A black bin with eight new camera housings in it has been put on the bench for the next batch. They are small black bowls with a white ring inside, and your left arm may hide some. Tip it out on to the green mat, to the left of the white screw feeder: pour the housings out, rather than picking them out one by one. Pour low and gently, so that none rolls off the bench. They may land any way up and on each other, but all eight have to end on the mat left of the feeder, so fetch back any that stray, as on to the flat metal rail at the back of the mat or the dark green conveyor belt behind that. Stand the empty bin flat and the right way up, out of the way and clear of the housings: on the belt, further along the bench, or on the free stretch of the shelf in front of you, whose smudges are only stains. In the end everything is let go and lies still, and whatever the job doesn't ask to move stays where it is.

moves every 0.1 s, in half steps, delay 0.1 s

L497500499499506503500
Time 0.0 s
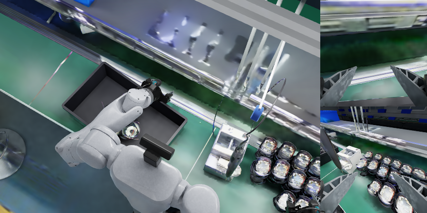C565 R629870333501558582600500498082e558825248 L507906463551560562578499437082e411887381

L493498500498512508500
L486496504498518516495
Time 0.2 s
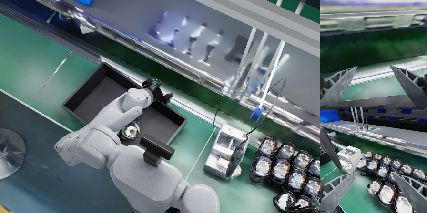C565 R629870333501558582600500498082e558825248 L507906462552561560576500435082e410886382

L483494506499524517495e447428570
L478494507500528522493e438406581
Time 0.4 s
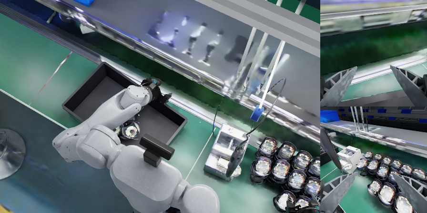C565 R629870333501558582600500498082e558825248 L506906462553565555571502429080e407882387

L472496508500530526495
L477494508499530524493
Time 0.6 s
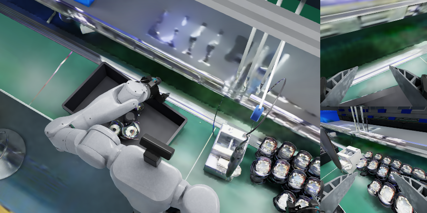C565 R629870333501558582600500498082e558825248 L504906462554569548562506422075e401873395

L477494508501530523495
L477496508501530523493e479402556
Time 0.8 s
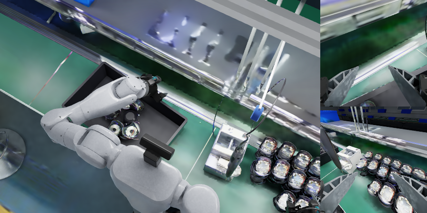C565 R629870333501558582600500498082e558825248 L502905461553574541552510415071e399865400

L475496509499528524495e488408551
L472492511499528524494
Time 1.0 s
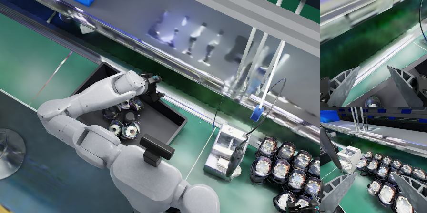C565 R629870333501558582600500498082e558825248 L500905461552578535541513410067e397856406

L476490511500530522500
L478492510500528522493
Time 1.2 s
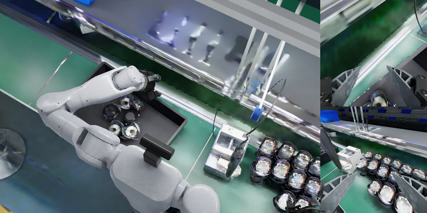C565 R629870333501558582600500498082e558825248 L498905461549583528529515405063e397850409

L479492509500528522495
L481492507497530521493
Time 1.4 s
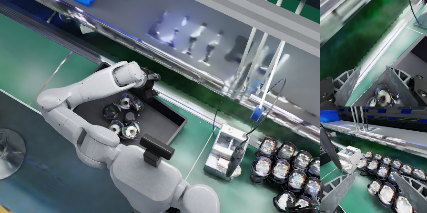C565 R629870333501558582600500498082e558825248 L496905461544587522517516403059e398847412

L480490510497528521495
L484490508499528520493
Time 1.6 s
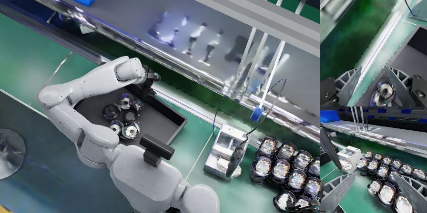C565 R629870333501558582600500498082e558825248 L493904461539591516505515401055e400845415

L487492506499530520500
L484492505499530520494
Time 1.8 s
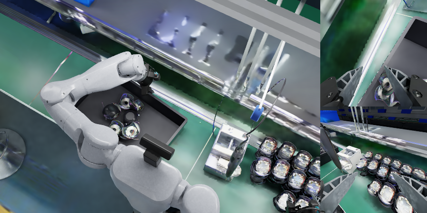C565 R629870333501558582600500498082e558825248 L491904462534594511493514401051e402843417

L486492504499530520500
L486492504497530521493
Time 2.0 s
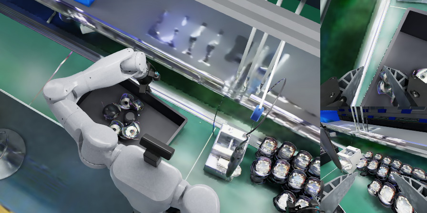C565 R629870333501558582600500498082e558825248 L489903462527596507481512403047e405842420

L486494504497530521495
L486492504499530520493e528472525
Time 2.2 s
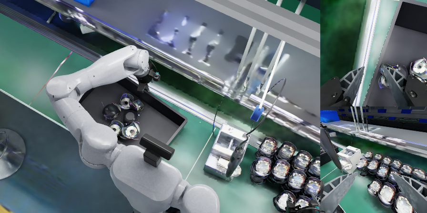C565 R629870333501558582600500498082e558825248 L487903462520598503469509405043e408840422

L485494503497528518500e526468522
L491494504499518513500
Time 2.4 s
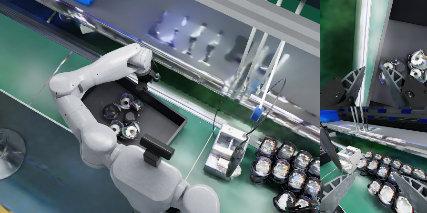C565 R629870333501558582600500498082e558825248 L485903462513599500458505409039e410838424

L492494505500514512500
L489496502500520514500
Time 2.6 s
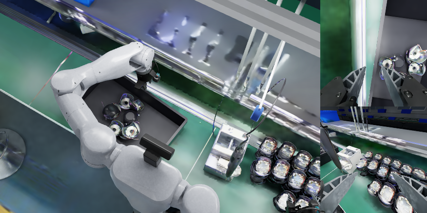C565 R629870333501558582600500498082e558825248 L484902462509600499453503412038e412836426

L492496503499520513500
L494496502498516511494e518468512
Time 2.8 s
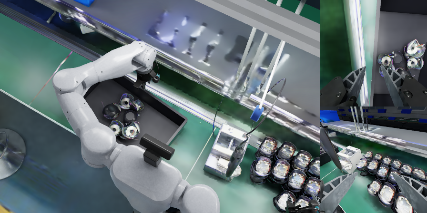C565 R629870333501558582600500498082e558825248 L483902462503600498446500416038e414835427

L492498503498514511494e516462511
L493496507500510507500
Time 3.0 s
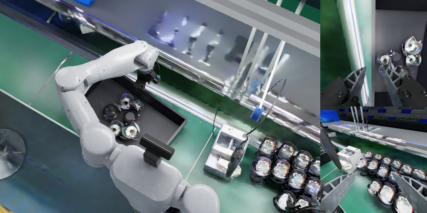C565 R629870333501558582600500498082e558825248 L482902462500600496442497419034e416833428

L499496503
hold
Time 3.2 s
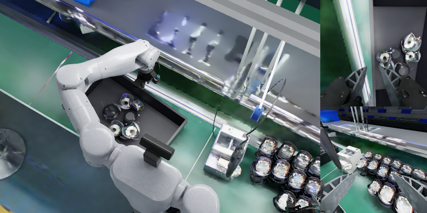C565 R629870333501558582600500498082e558825248 L482902462498600496439496421032e417831428

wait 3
L496514498500498500500
L492526498501496502500
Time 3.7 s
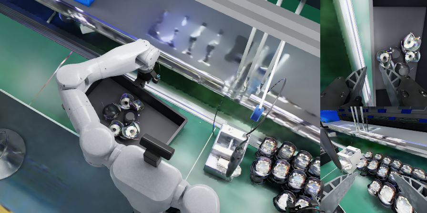C565 R629870333501558582600500498082e558825248 L482902463498600496439496421032e417831428

L487550494501494502500
L490564495e496502498
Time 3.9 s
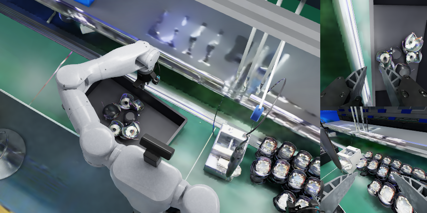C565 R629870333501558582600500498082e558825248 L481905462498600497441496420032e416832428

L488576493e503504501
L489572498
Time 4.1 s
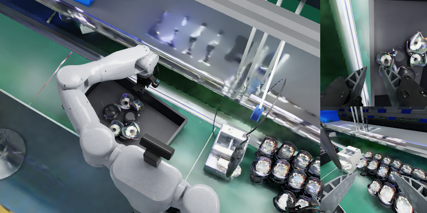C565 R629870333501558582600500498082e558825248 L481912462498600497442497419032e416832428

L495548496
L497546495
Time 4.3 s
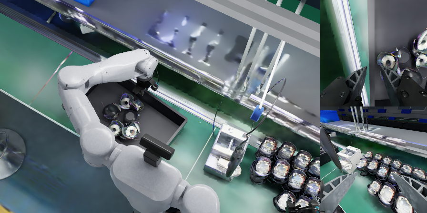C565 R629870333501558582600500498082e558825248 L480918462497600497442496419032e417834428

L501554497
L496548493
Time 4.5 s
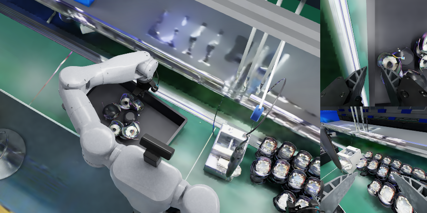C565 R629870333501558582600500498082e558825248 L480923462498600498442497419032e417835428

L497532495
L500514500500498500467
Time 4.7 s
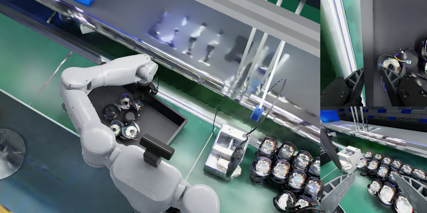C565 R629870333501558582600500498082e558825248 L480927461497600497442496419032e418837429

L499506498500498500467
L500502500500498500481
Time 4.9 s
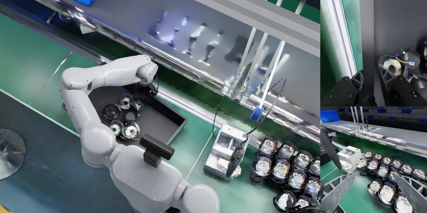C565 R629870333501558582600500498082e558825248 L480928461497600497442496419011e418837429

L498502497
L498502497
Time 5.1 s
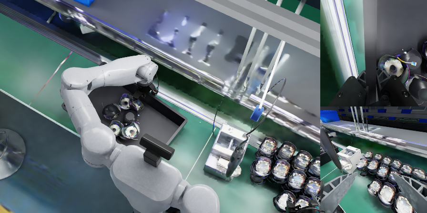C565 R629870333501558582600500498082e558825248 L480928462498600498442497419004e418837429

L498502497
L498488497502500499496
L499476498504500495496
L500454500511500491496
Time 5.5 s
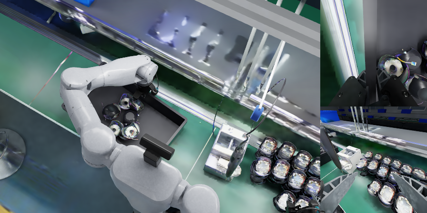C565 R629870333501558582600500498082e558825248 L480927461498600498442498419004e417837428

L501436502516498487496e455470479
L504420507521498484496
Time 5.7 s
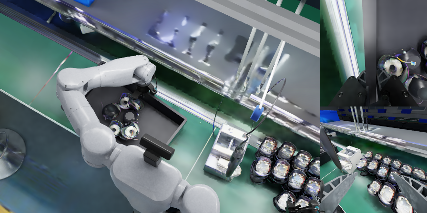C565 R629870333501558582600500498082e558825248 L479923461501600503442503419004e414835427

L504414507524498482496
L504414509528498480496
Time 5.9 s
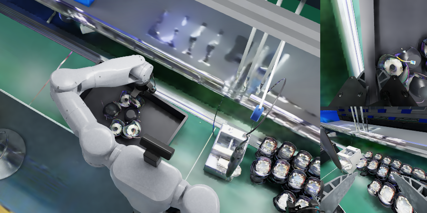C565 R629870333501558582600500498082e558825248 L480915462507599510443512419004e409832424

L506410513528498480496
L504414514528498480496
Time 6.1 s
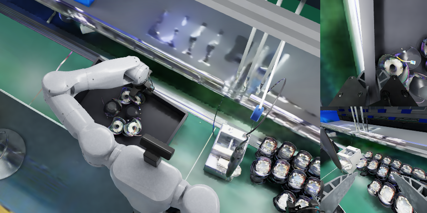C565 R629870333501558582600500498082e558825248 L480907462513597519444523420004e403830420

L505416516529498479496
L503434512524498485496
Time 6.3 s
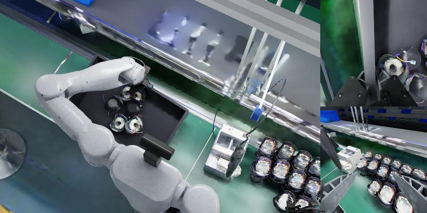C565 R629870333501558582600500498082e558825248 L481900463520594528447534423004e398829416

L502450511519498488496
L503470508510498494496
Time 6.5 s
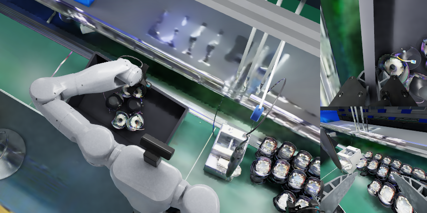C565 R629870333501558582600500498082e558825248 L481895464524591535449542425004e395828413

L502482506505498497496
L503490505
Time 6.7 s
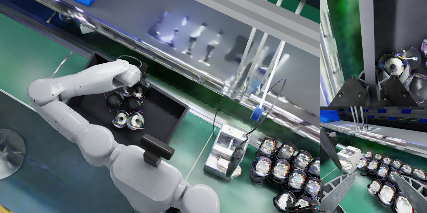C565 R629870333501558582600500498082e558825248 L481893464525590537450544426004e394828412

L503490505
L502490506
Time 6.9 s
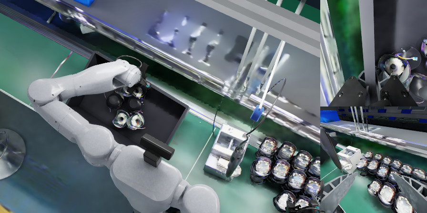C565 R629870333501558582600500498082e558825248 L481893464525590537450544426004e394828412

L500490504
L500492504
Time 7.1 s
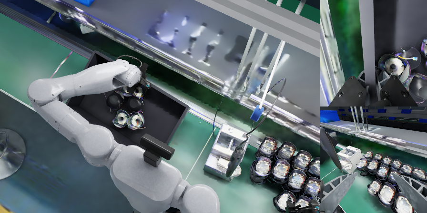C565 R629870333501558582600500498082e558825248 L481892465525589537450545426004e394828412

L501496502
hold
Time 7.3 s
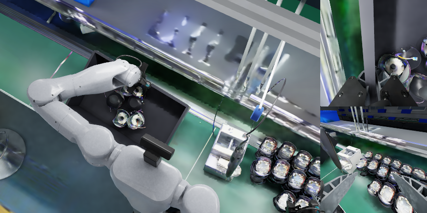C565 R629870333501558582600500498082e558825248 L481892465525589538450545426004e394828412

hold
hold
L502486506507500496496
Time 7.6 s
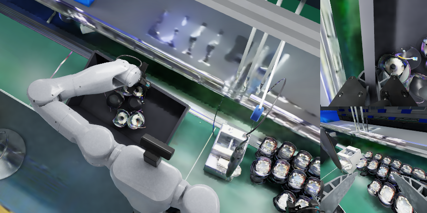C565 R629870333501558582600500498082e558825248 L481892465525589538450546426004e394828411

L501474509512502492496
L503458512520500487496
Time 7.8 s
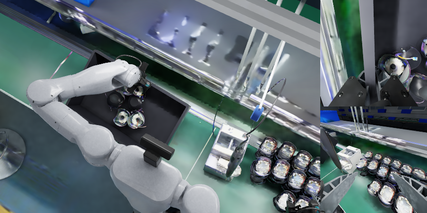C565 R629870333501558582600500498082e558825248 L482890465527587540451549428004e393828410

L503448512525498484496
L504444514529498482496
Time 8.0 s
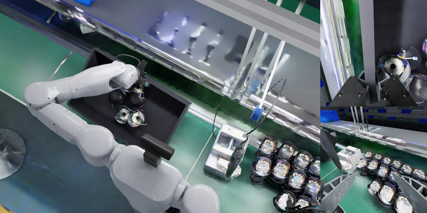C565 R629870333501558582600500498082e558825248 L482885467531582547454557432004e391828407

L503446515530496481496
L501450513530496481496
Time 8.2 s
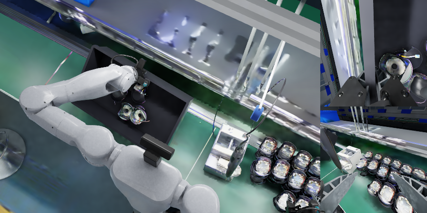C565 R629870333501558582600500498082e558825248 L483880469537574556459567438004e388828404

L501458509529498482496
L499470506529500482496
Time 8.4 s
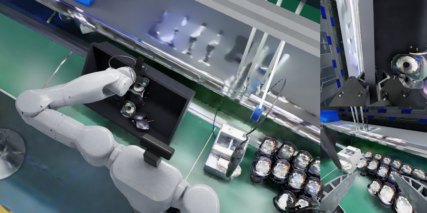C565 R629870333501558582600500498082e558825248 L483874470541565564465576446004e386828400

L497474507529500482496
L497480507529498482496
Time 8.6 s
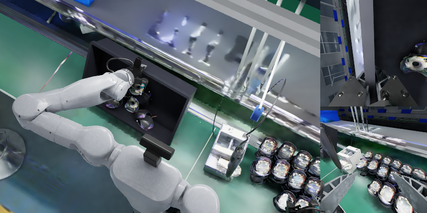C565 R629870333501558582600500498082e558825248 L484870471545554571471584455004e384828396

L498486504529498482496
L497492499529500482496
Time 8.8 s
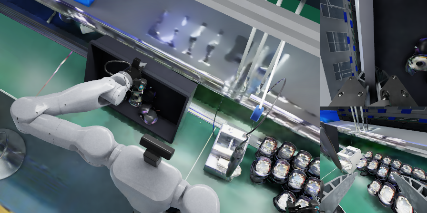C565 R629870333501558582600500498082e558825248 L484867472548542577478591464004e382828393

L496498498527500483496
L496500491528502484496
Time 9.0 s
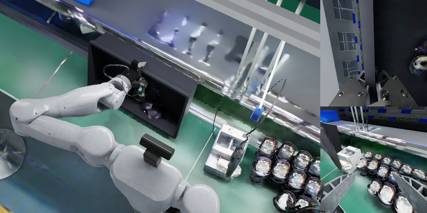C565 R629870333501558582600500498082e558825248 L483866473551530581484595474004e381828391

L494498487528502484496
L489494479527502483496
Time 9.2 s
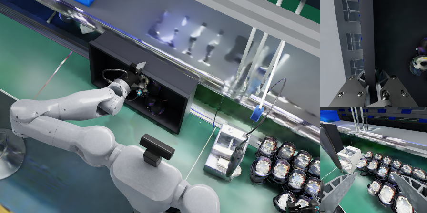C565 R629870333501558582600500498082e558825248 L483865472553518583490598485004e381827390

L485492474527504483496
L475492457525504484496e497482488
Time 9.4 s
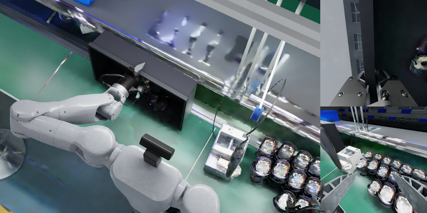C565 R629870333501558582600500498082e558825248 L482864470554506584497600495004e381827389

L464496444524504485496e494476480
L471502452515504490496
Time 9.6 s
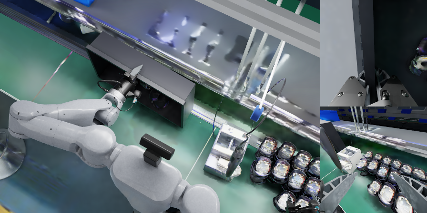C565 R629870333501558582600500498082e558825248 L479862466555495583503600504004e380826388

L471502452515504490496
L462498444520502487496
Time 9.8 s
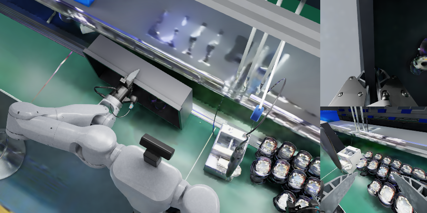C565 R629870333501558582600500498082e558825248 L476862461556488582507599509004e380824386

L473500458513502491496
L474510460512502492496
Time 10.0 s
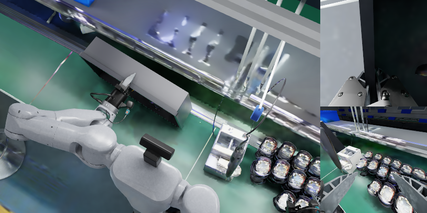C565 R629870333501558582600500498082e558825248 L472862456556481581511598516004e379824386

L466502448521504484496
L464510440522506483496
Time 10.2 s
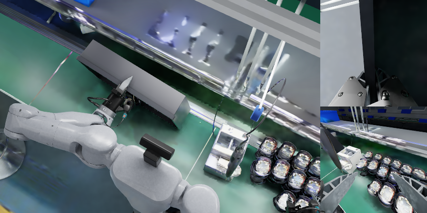C565 R629870333501558582600500498082e558825248 L469862452555474579515596522004e380824386

L464520440519506485496
L463520443519504485496
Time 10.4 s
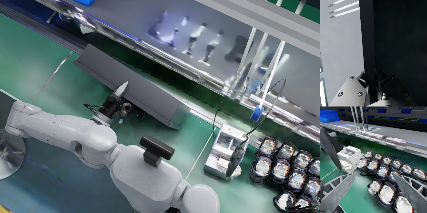C565 R629870333501558582600500498082e558825248 L465863446554464576521593529004e381826389

L466520443519504485496
L462514444524502482497
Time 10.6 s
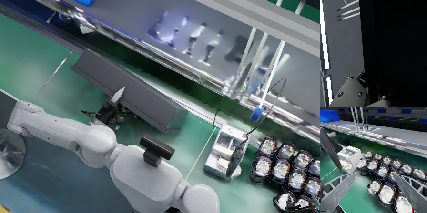C565 R629870333501558582600500498082e558825248 L462866441554459573524591533004e380829388

L458510442528500477496e482600369
L458518446525498477496e499604358
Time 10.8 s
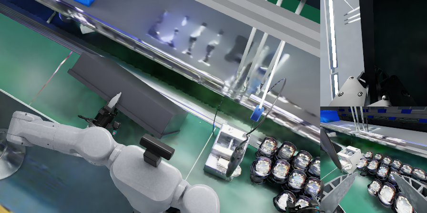C565 R629870333501558582600500498082e558825248 L458867436553450568529587540004e379836379

L459518455523496480496
L461510458521496484496
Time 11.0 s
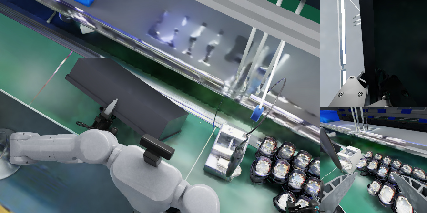C565 R629870333501558582600500498082e558825248 L454869430550441564536581547004e379846365

L464502459518498484496e548572367
L472486471515496486496e539544399
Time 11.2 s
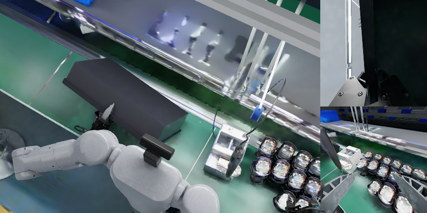C565 R629870333501558582600500498082e558825248 L451870426547435559540576552004e382853354

L475474483511492491496
L490456488507498496496
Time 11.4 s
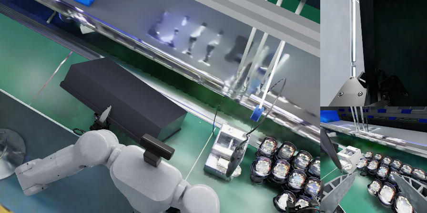C565 R629870333501558582600500498082e558825248 L449869424543431557541572556004e385857345

L497448492e506480461
L500436496e507476452
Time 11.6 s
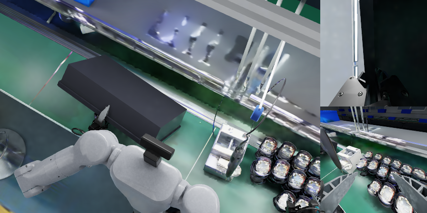C565 R629870333501558582600500498082e558825248 L448865423543430556542571557004e386856342

L496426493
L493430504494502502496
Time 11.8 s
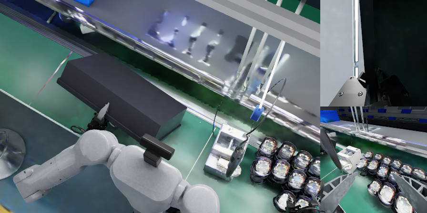C565 R629870333501558582600500498082e558825248 L448859423543430557541571557004e386853338

L489444516485506510496e491428468
L488448522479510516496e494410466
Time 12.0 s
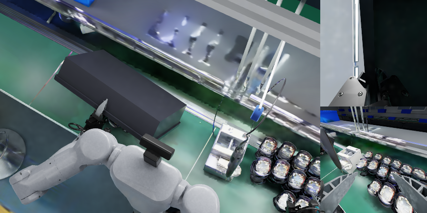C565 R629870333501558582600500498082e558825248 L447853425545433559541574554004e385847335

L485442524479508519496
L487444525475510521496
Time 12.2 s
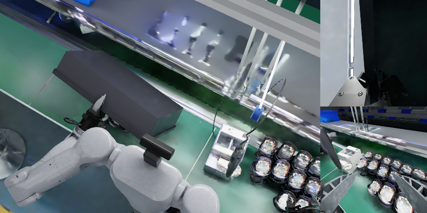C565 R629870333501558582600500498082e558825248 L446849428551441563537581546004e385838332

L492448524475510523496
L492458524474510526497
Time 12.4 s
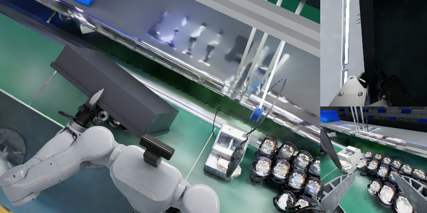C565 R629870333501558582600500498082e558825248 L444844431557452566532587536004e385826330

L492466524474510526496
L492476524474508526496
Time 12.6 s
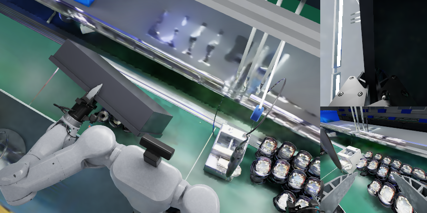C565 R629870333501558582600500498082e558825248 L443840434564464568525593526004e387815329

L493482526474508526496
L492492524474508526496e530406521
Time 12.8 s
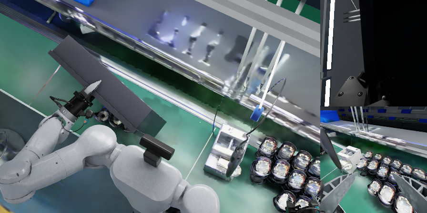C565 R629870333501558582600500498082e558825248 L442839437568477569516597516004e389806329

L489496524475508528496e532410527
L487504525473506529496
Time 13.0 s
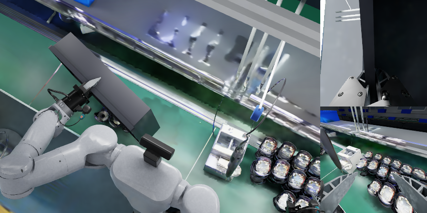C565 R629870333501558582600500498082e558825248 L442838439572490568507600507004e392797331

L485504524476506530496
L482508524477508531496
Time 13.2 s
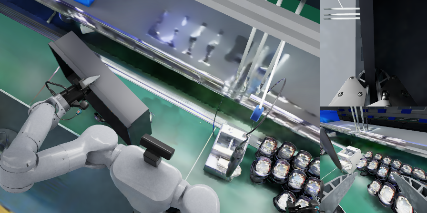C565 R629870333501558582600500498082e558825248 L441839442574505567497600497004e395790334

L478508526477506531496
L477512524479506530496
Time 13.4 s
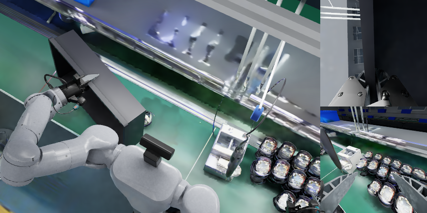C565 R629870333501558582600500498082e558825248 L439840444575519563485598489004e398783338

L476516522482508531496
L470522524483510532496
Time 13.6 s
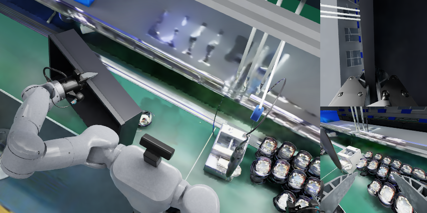C565 R629870333501558582600500498082e558825248 L437842446574532559474595482004e401778342

L469526522483510532496e526458562
L466532522485512531496e522466564
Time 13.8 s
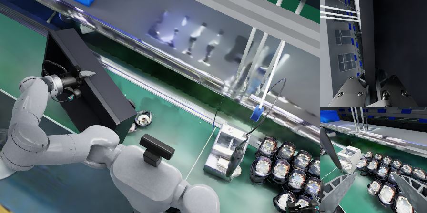C565 R629870333501558582600500498082e558825248 L435844447572544554462590478004e404774347

L464540521486512533496
L460546523486512533496
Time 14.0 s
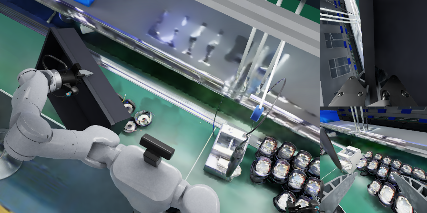C565 R629870333501558582600500498082e558825248 L432848449569555547450583475004e405771353

L458548520486514533496
L455552519487516532496
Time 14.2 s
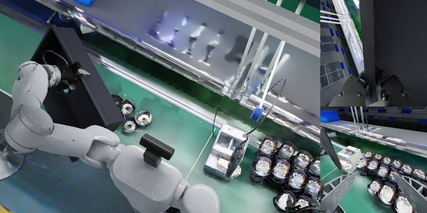C565 R629870333501558582600500498082e558825248 L428853451563566541439575474004e406770359

L453556519489516531496
L471534514495508518496e510494548
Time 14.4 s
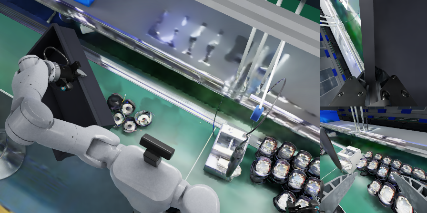C565 R629870333501558582600500498082e558825248 L423859452557575534429566475004e405770364

L470536512494508516496e514494551
L455550512492514524496
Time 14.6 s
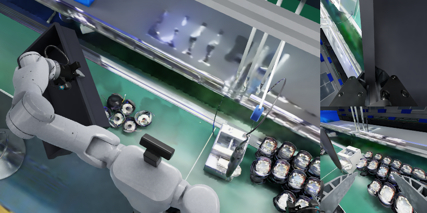C565 R629870333501558582600500498082e558825248 L421862454554578530424561477004e405770369

L457544511492512522496
L466540514495512518496
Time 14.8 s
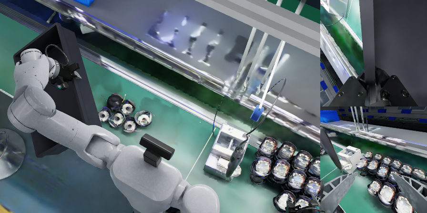C565 R629870333501558582600500498082e558825248 L417867454549584525418554480004e405771374

L457550514492514522496e509508558
L457548514493512519496e517504560
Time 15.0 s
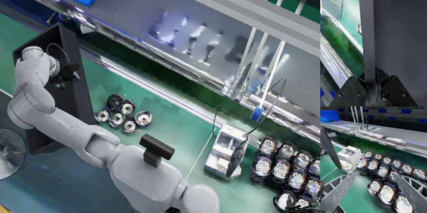C565 R629870333501558582600500498082e558825248 L414871456545587521414548483004e405772378

L457548511493512519496
L450556511492516522496
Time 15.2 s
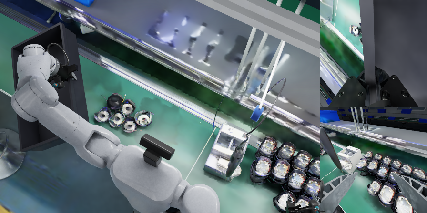C565 R629870333501558582600500498082e558825248 L410876457540590517410542487004e406773384

L453550511494516520496
L455550515496516519496e511520555
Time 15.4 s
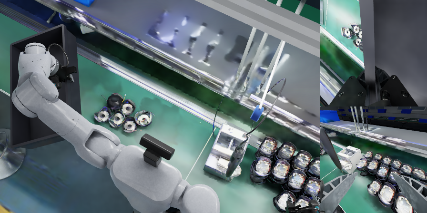C565 R629870333501558582600500498082e558825248 L406881458534593512407535492004e405776388

L450554515496518519496e515522560
L450554511493516519496
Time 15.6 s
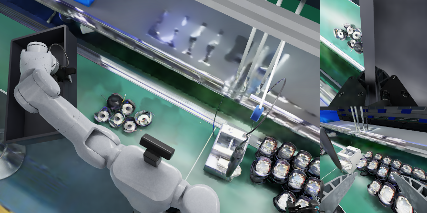C565 R629870333501558582600500498082e558825248 L402886459529595509405530498004e405778393

L451554513493516519496
L456550516497518518496
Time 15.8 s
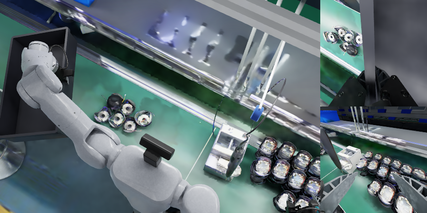C565 R629870333501558582600500498082e558825248 L398892460524597505403524503004e405781398

L460544516498516516496e507528541
L472528508498510511496e513516532
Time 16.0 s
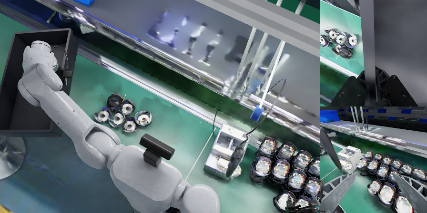C565 R629870333501558582600500498082e558825248 L394896462519598503402519510004e405784401

L472524508498508511496
L473524510498510511496
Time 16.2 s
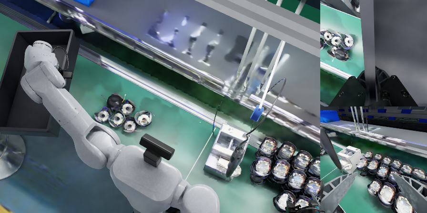C565 R629870333501558582600500498082e558825248 L393899463516599502402516514004e406786404

L476522511499508510496
L479518509500506507496
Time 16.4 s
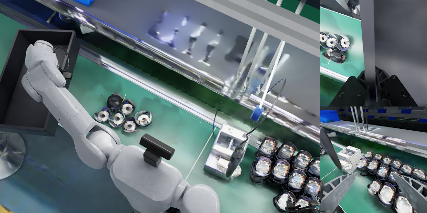C565 R629870333501558582600500498082e558825248 L391901464514599501402513517004e406788406

L478514507500506507496
L481512507500506507496
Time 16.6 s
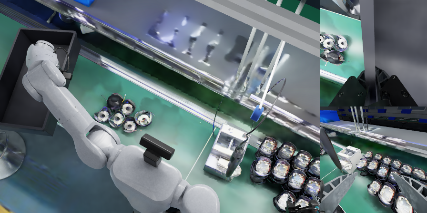C565 R629870333501558582600500498082e558825248 L390903465512599500403512520004e406789407

L483510506500504507496
L483510506500504507496
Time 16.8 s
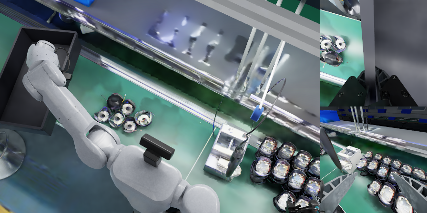C565 R629870333501558582600500498082e558825248 L390904466511599500403511522004e406790408

L480510506500504507496
L482506505
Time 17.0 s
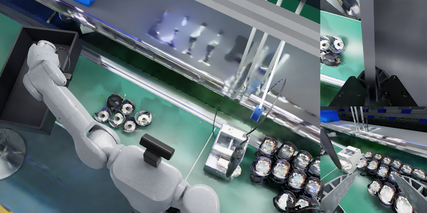C565 R629870333501558582600500498082e558825248 L390905466510600500403510523004e406791409

L484502501
L486500500
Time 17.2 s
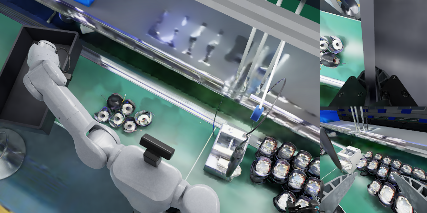C565 R629870333501558582600500498082e558825248 L389906466509600500403509524004e405791409

L487500501
L487500501
L486500500
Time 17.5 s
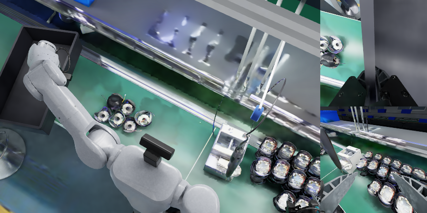C565 R629870333501558582600500498082e558825248 L389906467509600500403509524004e405792409

L490500499
L493500500
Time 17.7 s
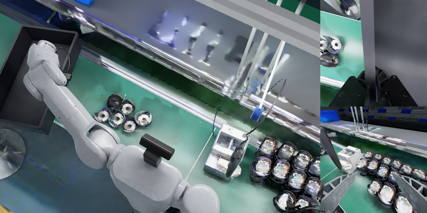C565 R629870333501558582600500498082e558825248 L388906467508600500403508524004e405792409

L496498500
hold
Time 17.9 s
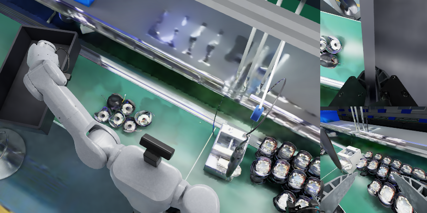C565 R629870333501558582600500498082e558825248 L388906467508600500403508524004e405792409

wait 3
L493524514500514507496
L483550530499528513496
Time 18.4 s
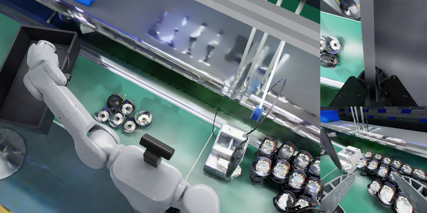C565 R629870333501558582600500498082e558825248 L387907467506600500404506526004e406793410

L493542526500520507496
L500542526502518506496
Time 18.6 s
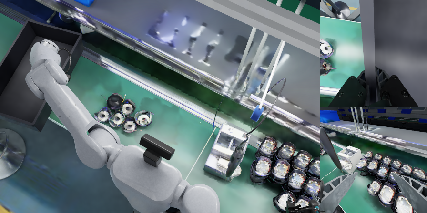C565 R629870333501558582600500498082e558825248 L385911470502600499406502535004e406796413

L498550537504524509496
L506554543503524505496
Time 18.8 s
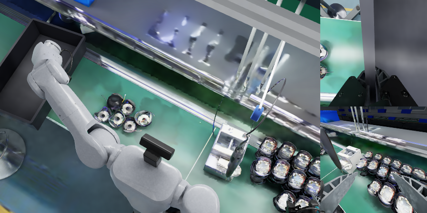C565 R629870333501558582600500498082e558825248 L385915473498600500409499542004e406800415

L508552535502518503496
L505544518502508503496
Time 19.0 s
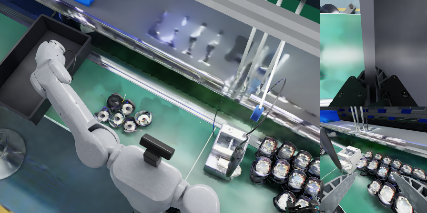C565 R629870333501558582600500498082e558825248 L385920477497600501413496549004e406805418

L502534503
L501524497
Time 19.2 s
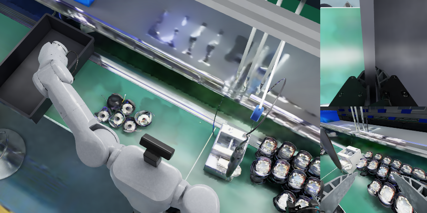C565 R629870333501558582600500498082e558825248 L386924479495600502414495551004e407808419

L500520500
L499514503
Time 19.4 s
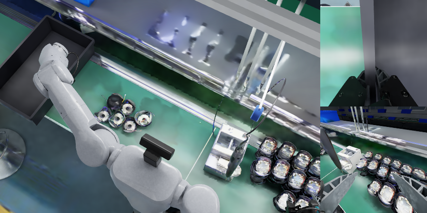C565 R629870333501558582600500498082e558825248 L386926479495600502414495551004e407810420

L502510499
L502506499501500497536
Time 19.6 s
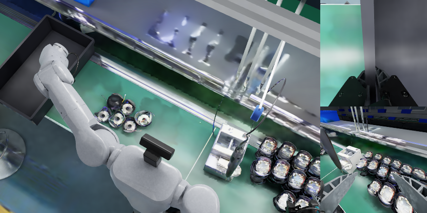C565 R629870333501558582600500498082e558825248 L385927479495600502414495551004e407810420

L502504499501500497536
L504506495499500498526
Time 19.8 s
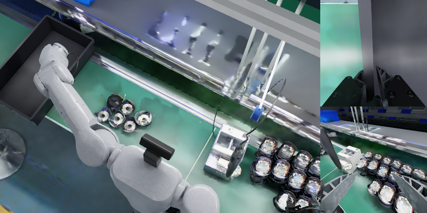C565 R629870333501558582600500498082e558825248 L385927480495600503414494551022e407811420

L506508491498498497507
L506508491
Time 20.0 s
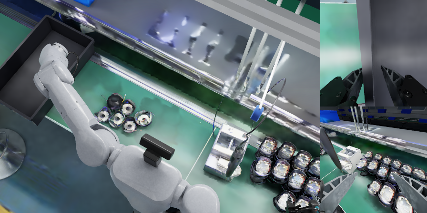C565 R629870333501558582600500498082e558825248 L385927480495600503414494551038e407811420

L505506492
L502504496
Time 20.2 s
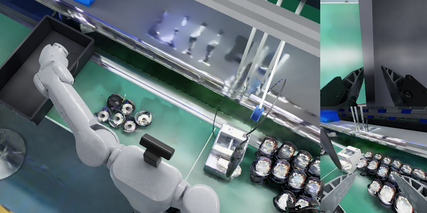C565 R629870333501558582600500498082e558825248 L385927479495600503414495551038e407811420

L504492495
L507482496
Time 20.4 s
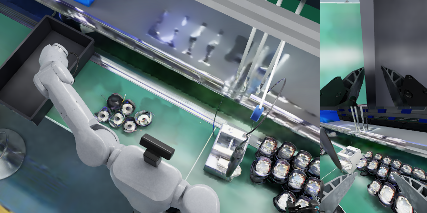C565 R629870333501558582600500498082e558825248 L386927479496600502414495551038e406811420

L506452498
L506428501
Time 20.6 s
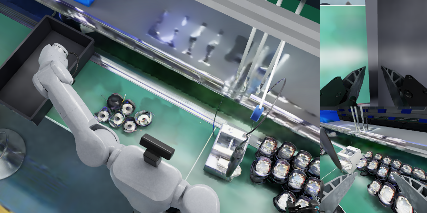C565 R629870333501558582600500498082e558825248 L386925478496600502414496551038e406808419

L505408504
L504400502
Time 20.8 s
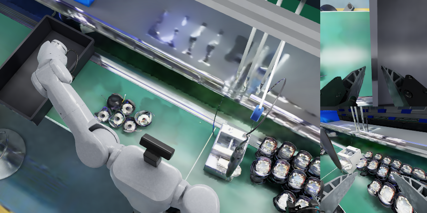C565 R629870333501558582600500498082e558825248 L387917478497600501414496551038e407803417

L501404502e527436483
L499416503e528444484
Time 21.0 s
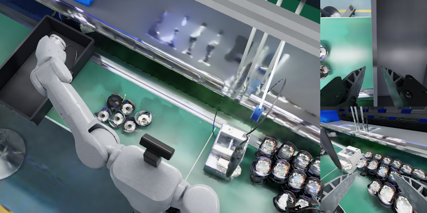C565 R629870333501558582600500498082e558825248 L388908478497600502414497551038e409797415

L497452502
L497482502
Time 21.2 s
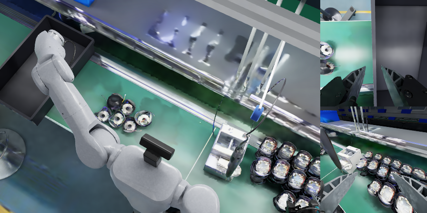C565 R629870333501558582600500498082e558825248 L388901478497600502414496551038e411792414

hold
hold
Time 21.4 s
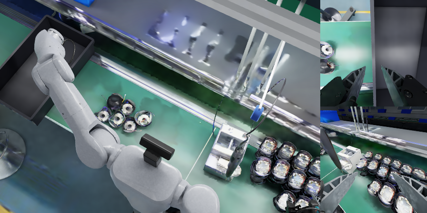C565 R629870333501558582600500498082e558825248 L388900478496600502414496551038e412791414

hold
hold
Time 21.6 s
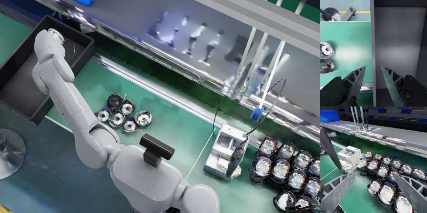C565 R629870333501558582600500498082e558825248 L388900478496600502414496551038e412791414

hold
hold
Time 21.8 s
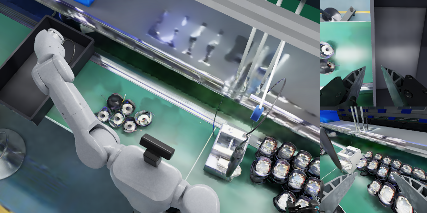C565 R629870333501558582600500498082e558825248 L387900478496600502414496551038e412791414

hold
hold
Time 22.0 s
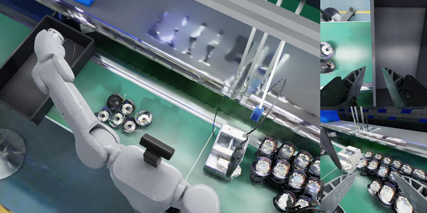C565 R629870333501558582600500498082e558825248 L387900478496600502414496551038e412791414

hold
hold
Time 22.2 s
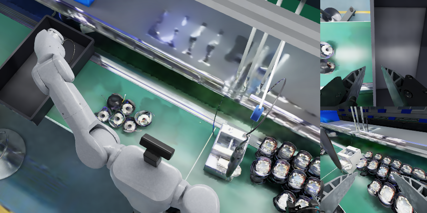C565 R629870333501558582600500498082e558825248 L387900478496600502414496551038e412791414

hold
hold
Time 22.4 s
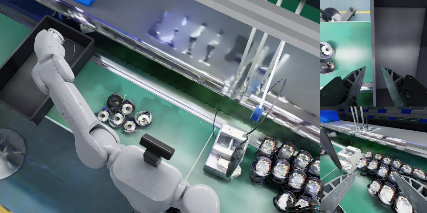C565 R629870333501558582600500498082e558825248 L387900478496600502414496551038e412791414

hold
hold
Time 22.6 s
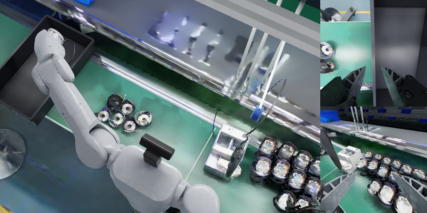C565 R629870333501558582600500498082e558825248 L387900478496600502414496551038e412791414

done
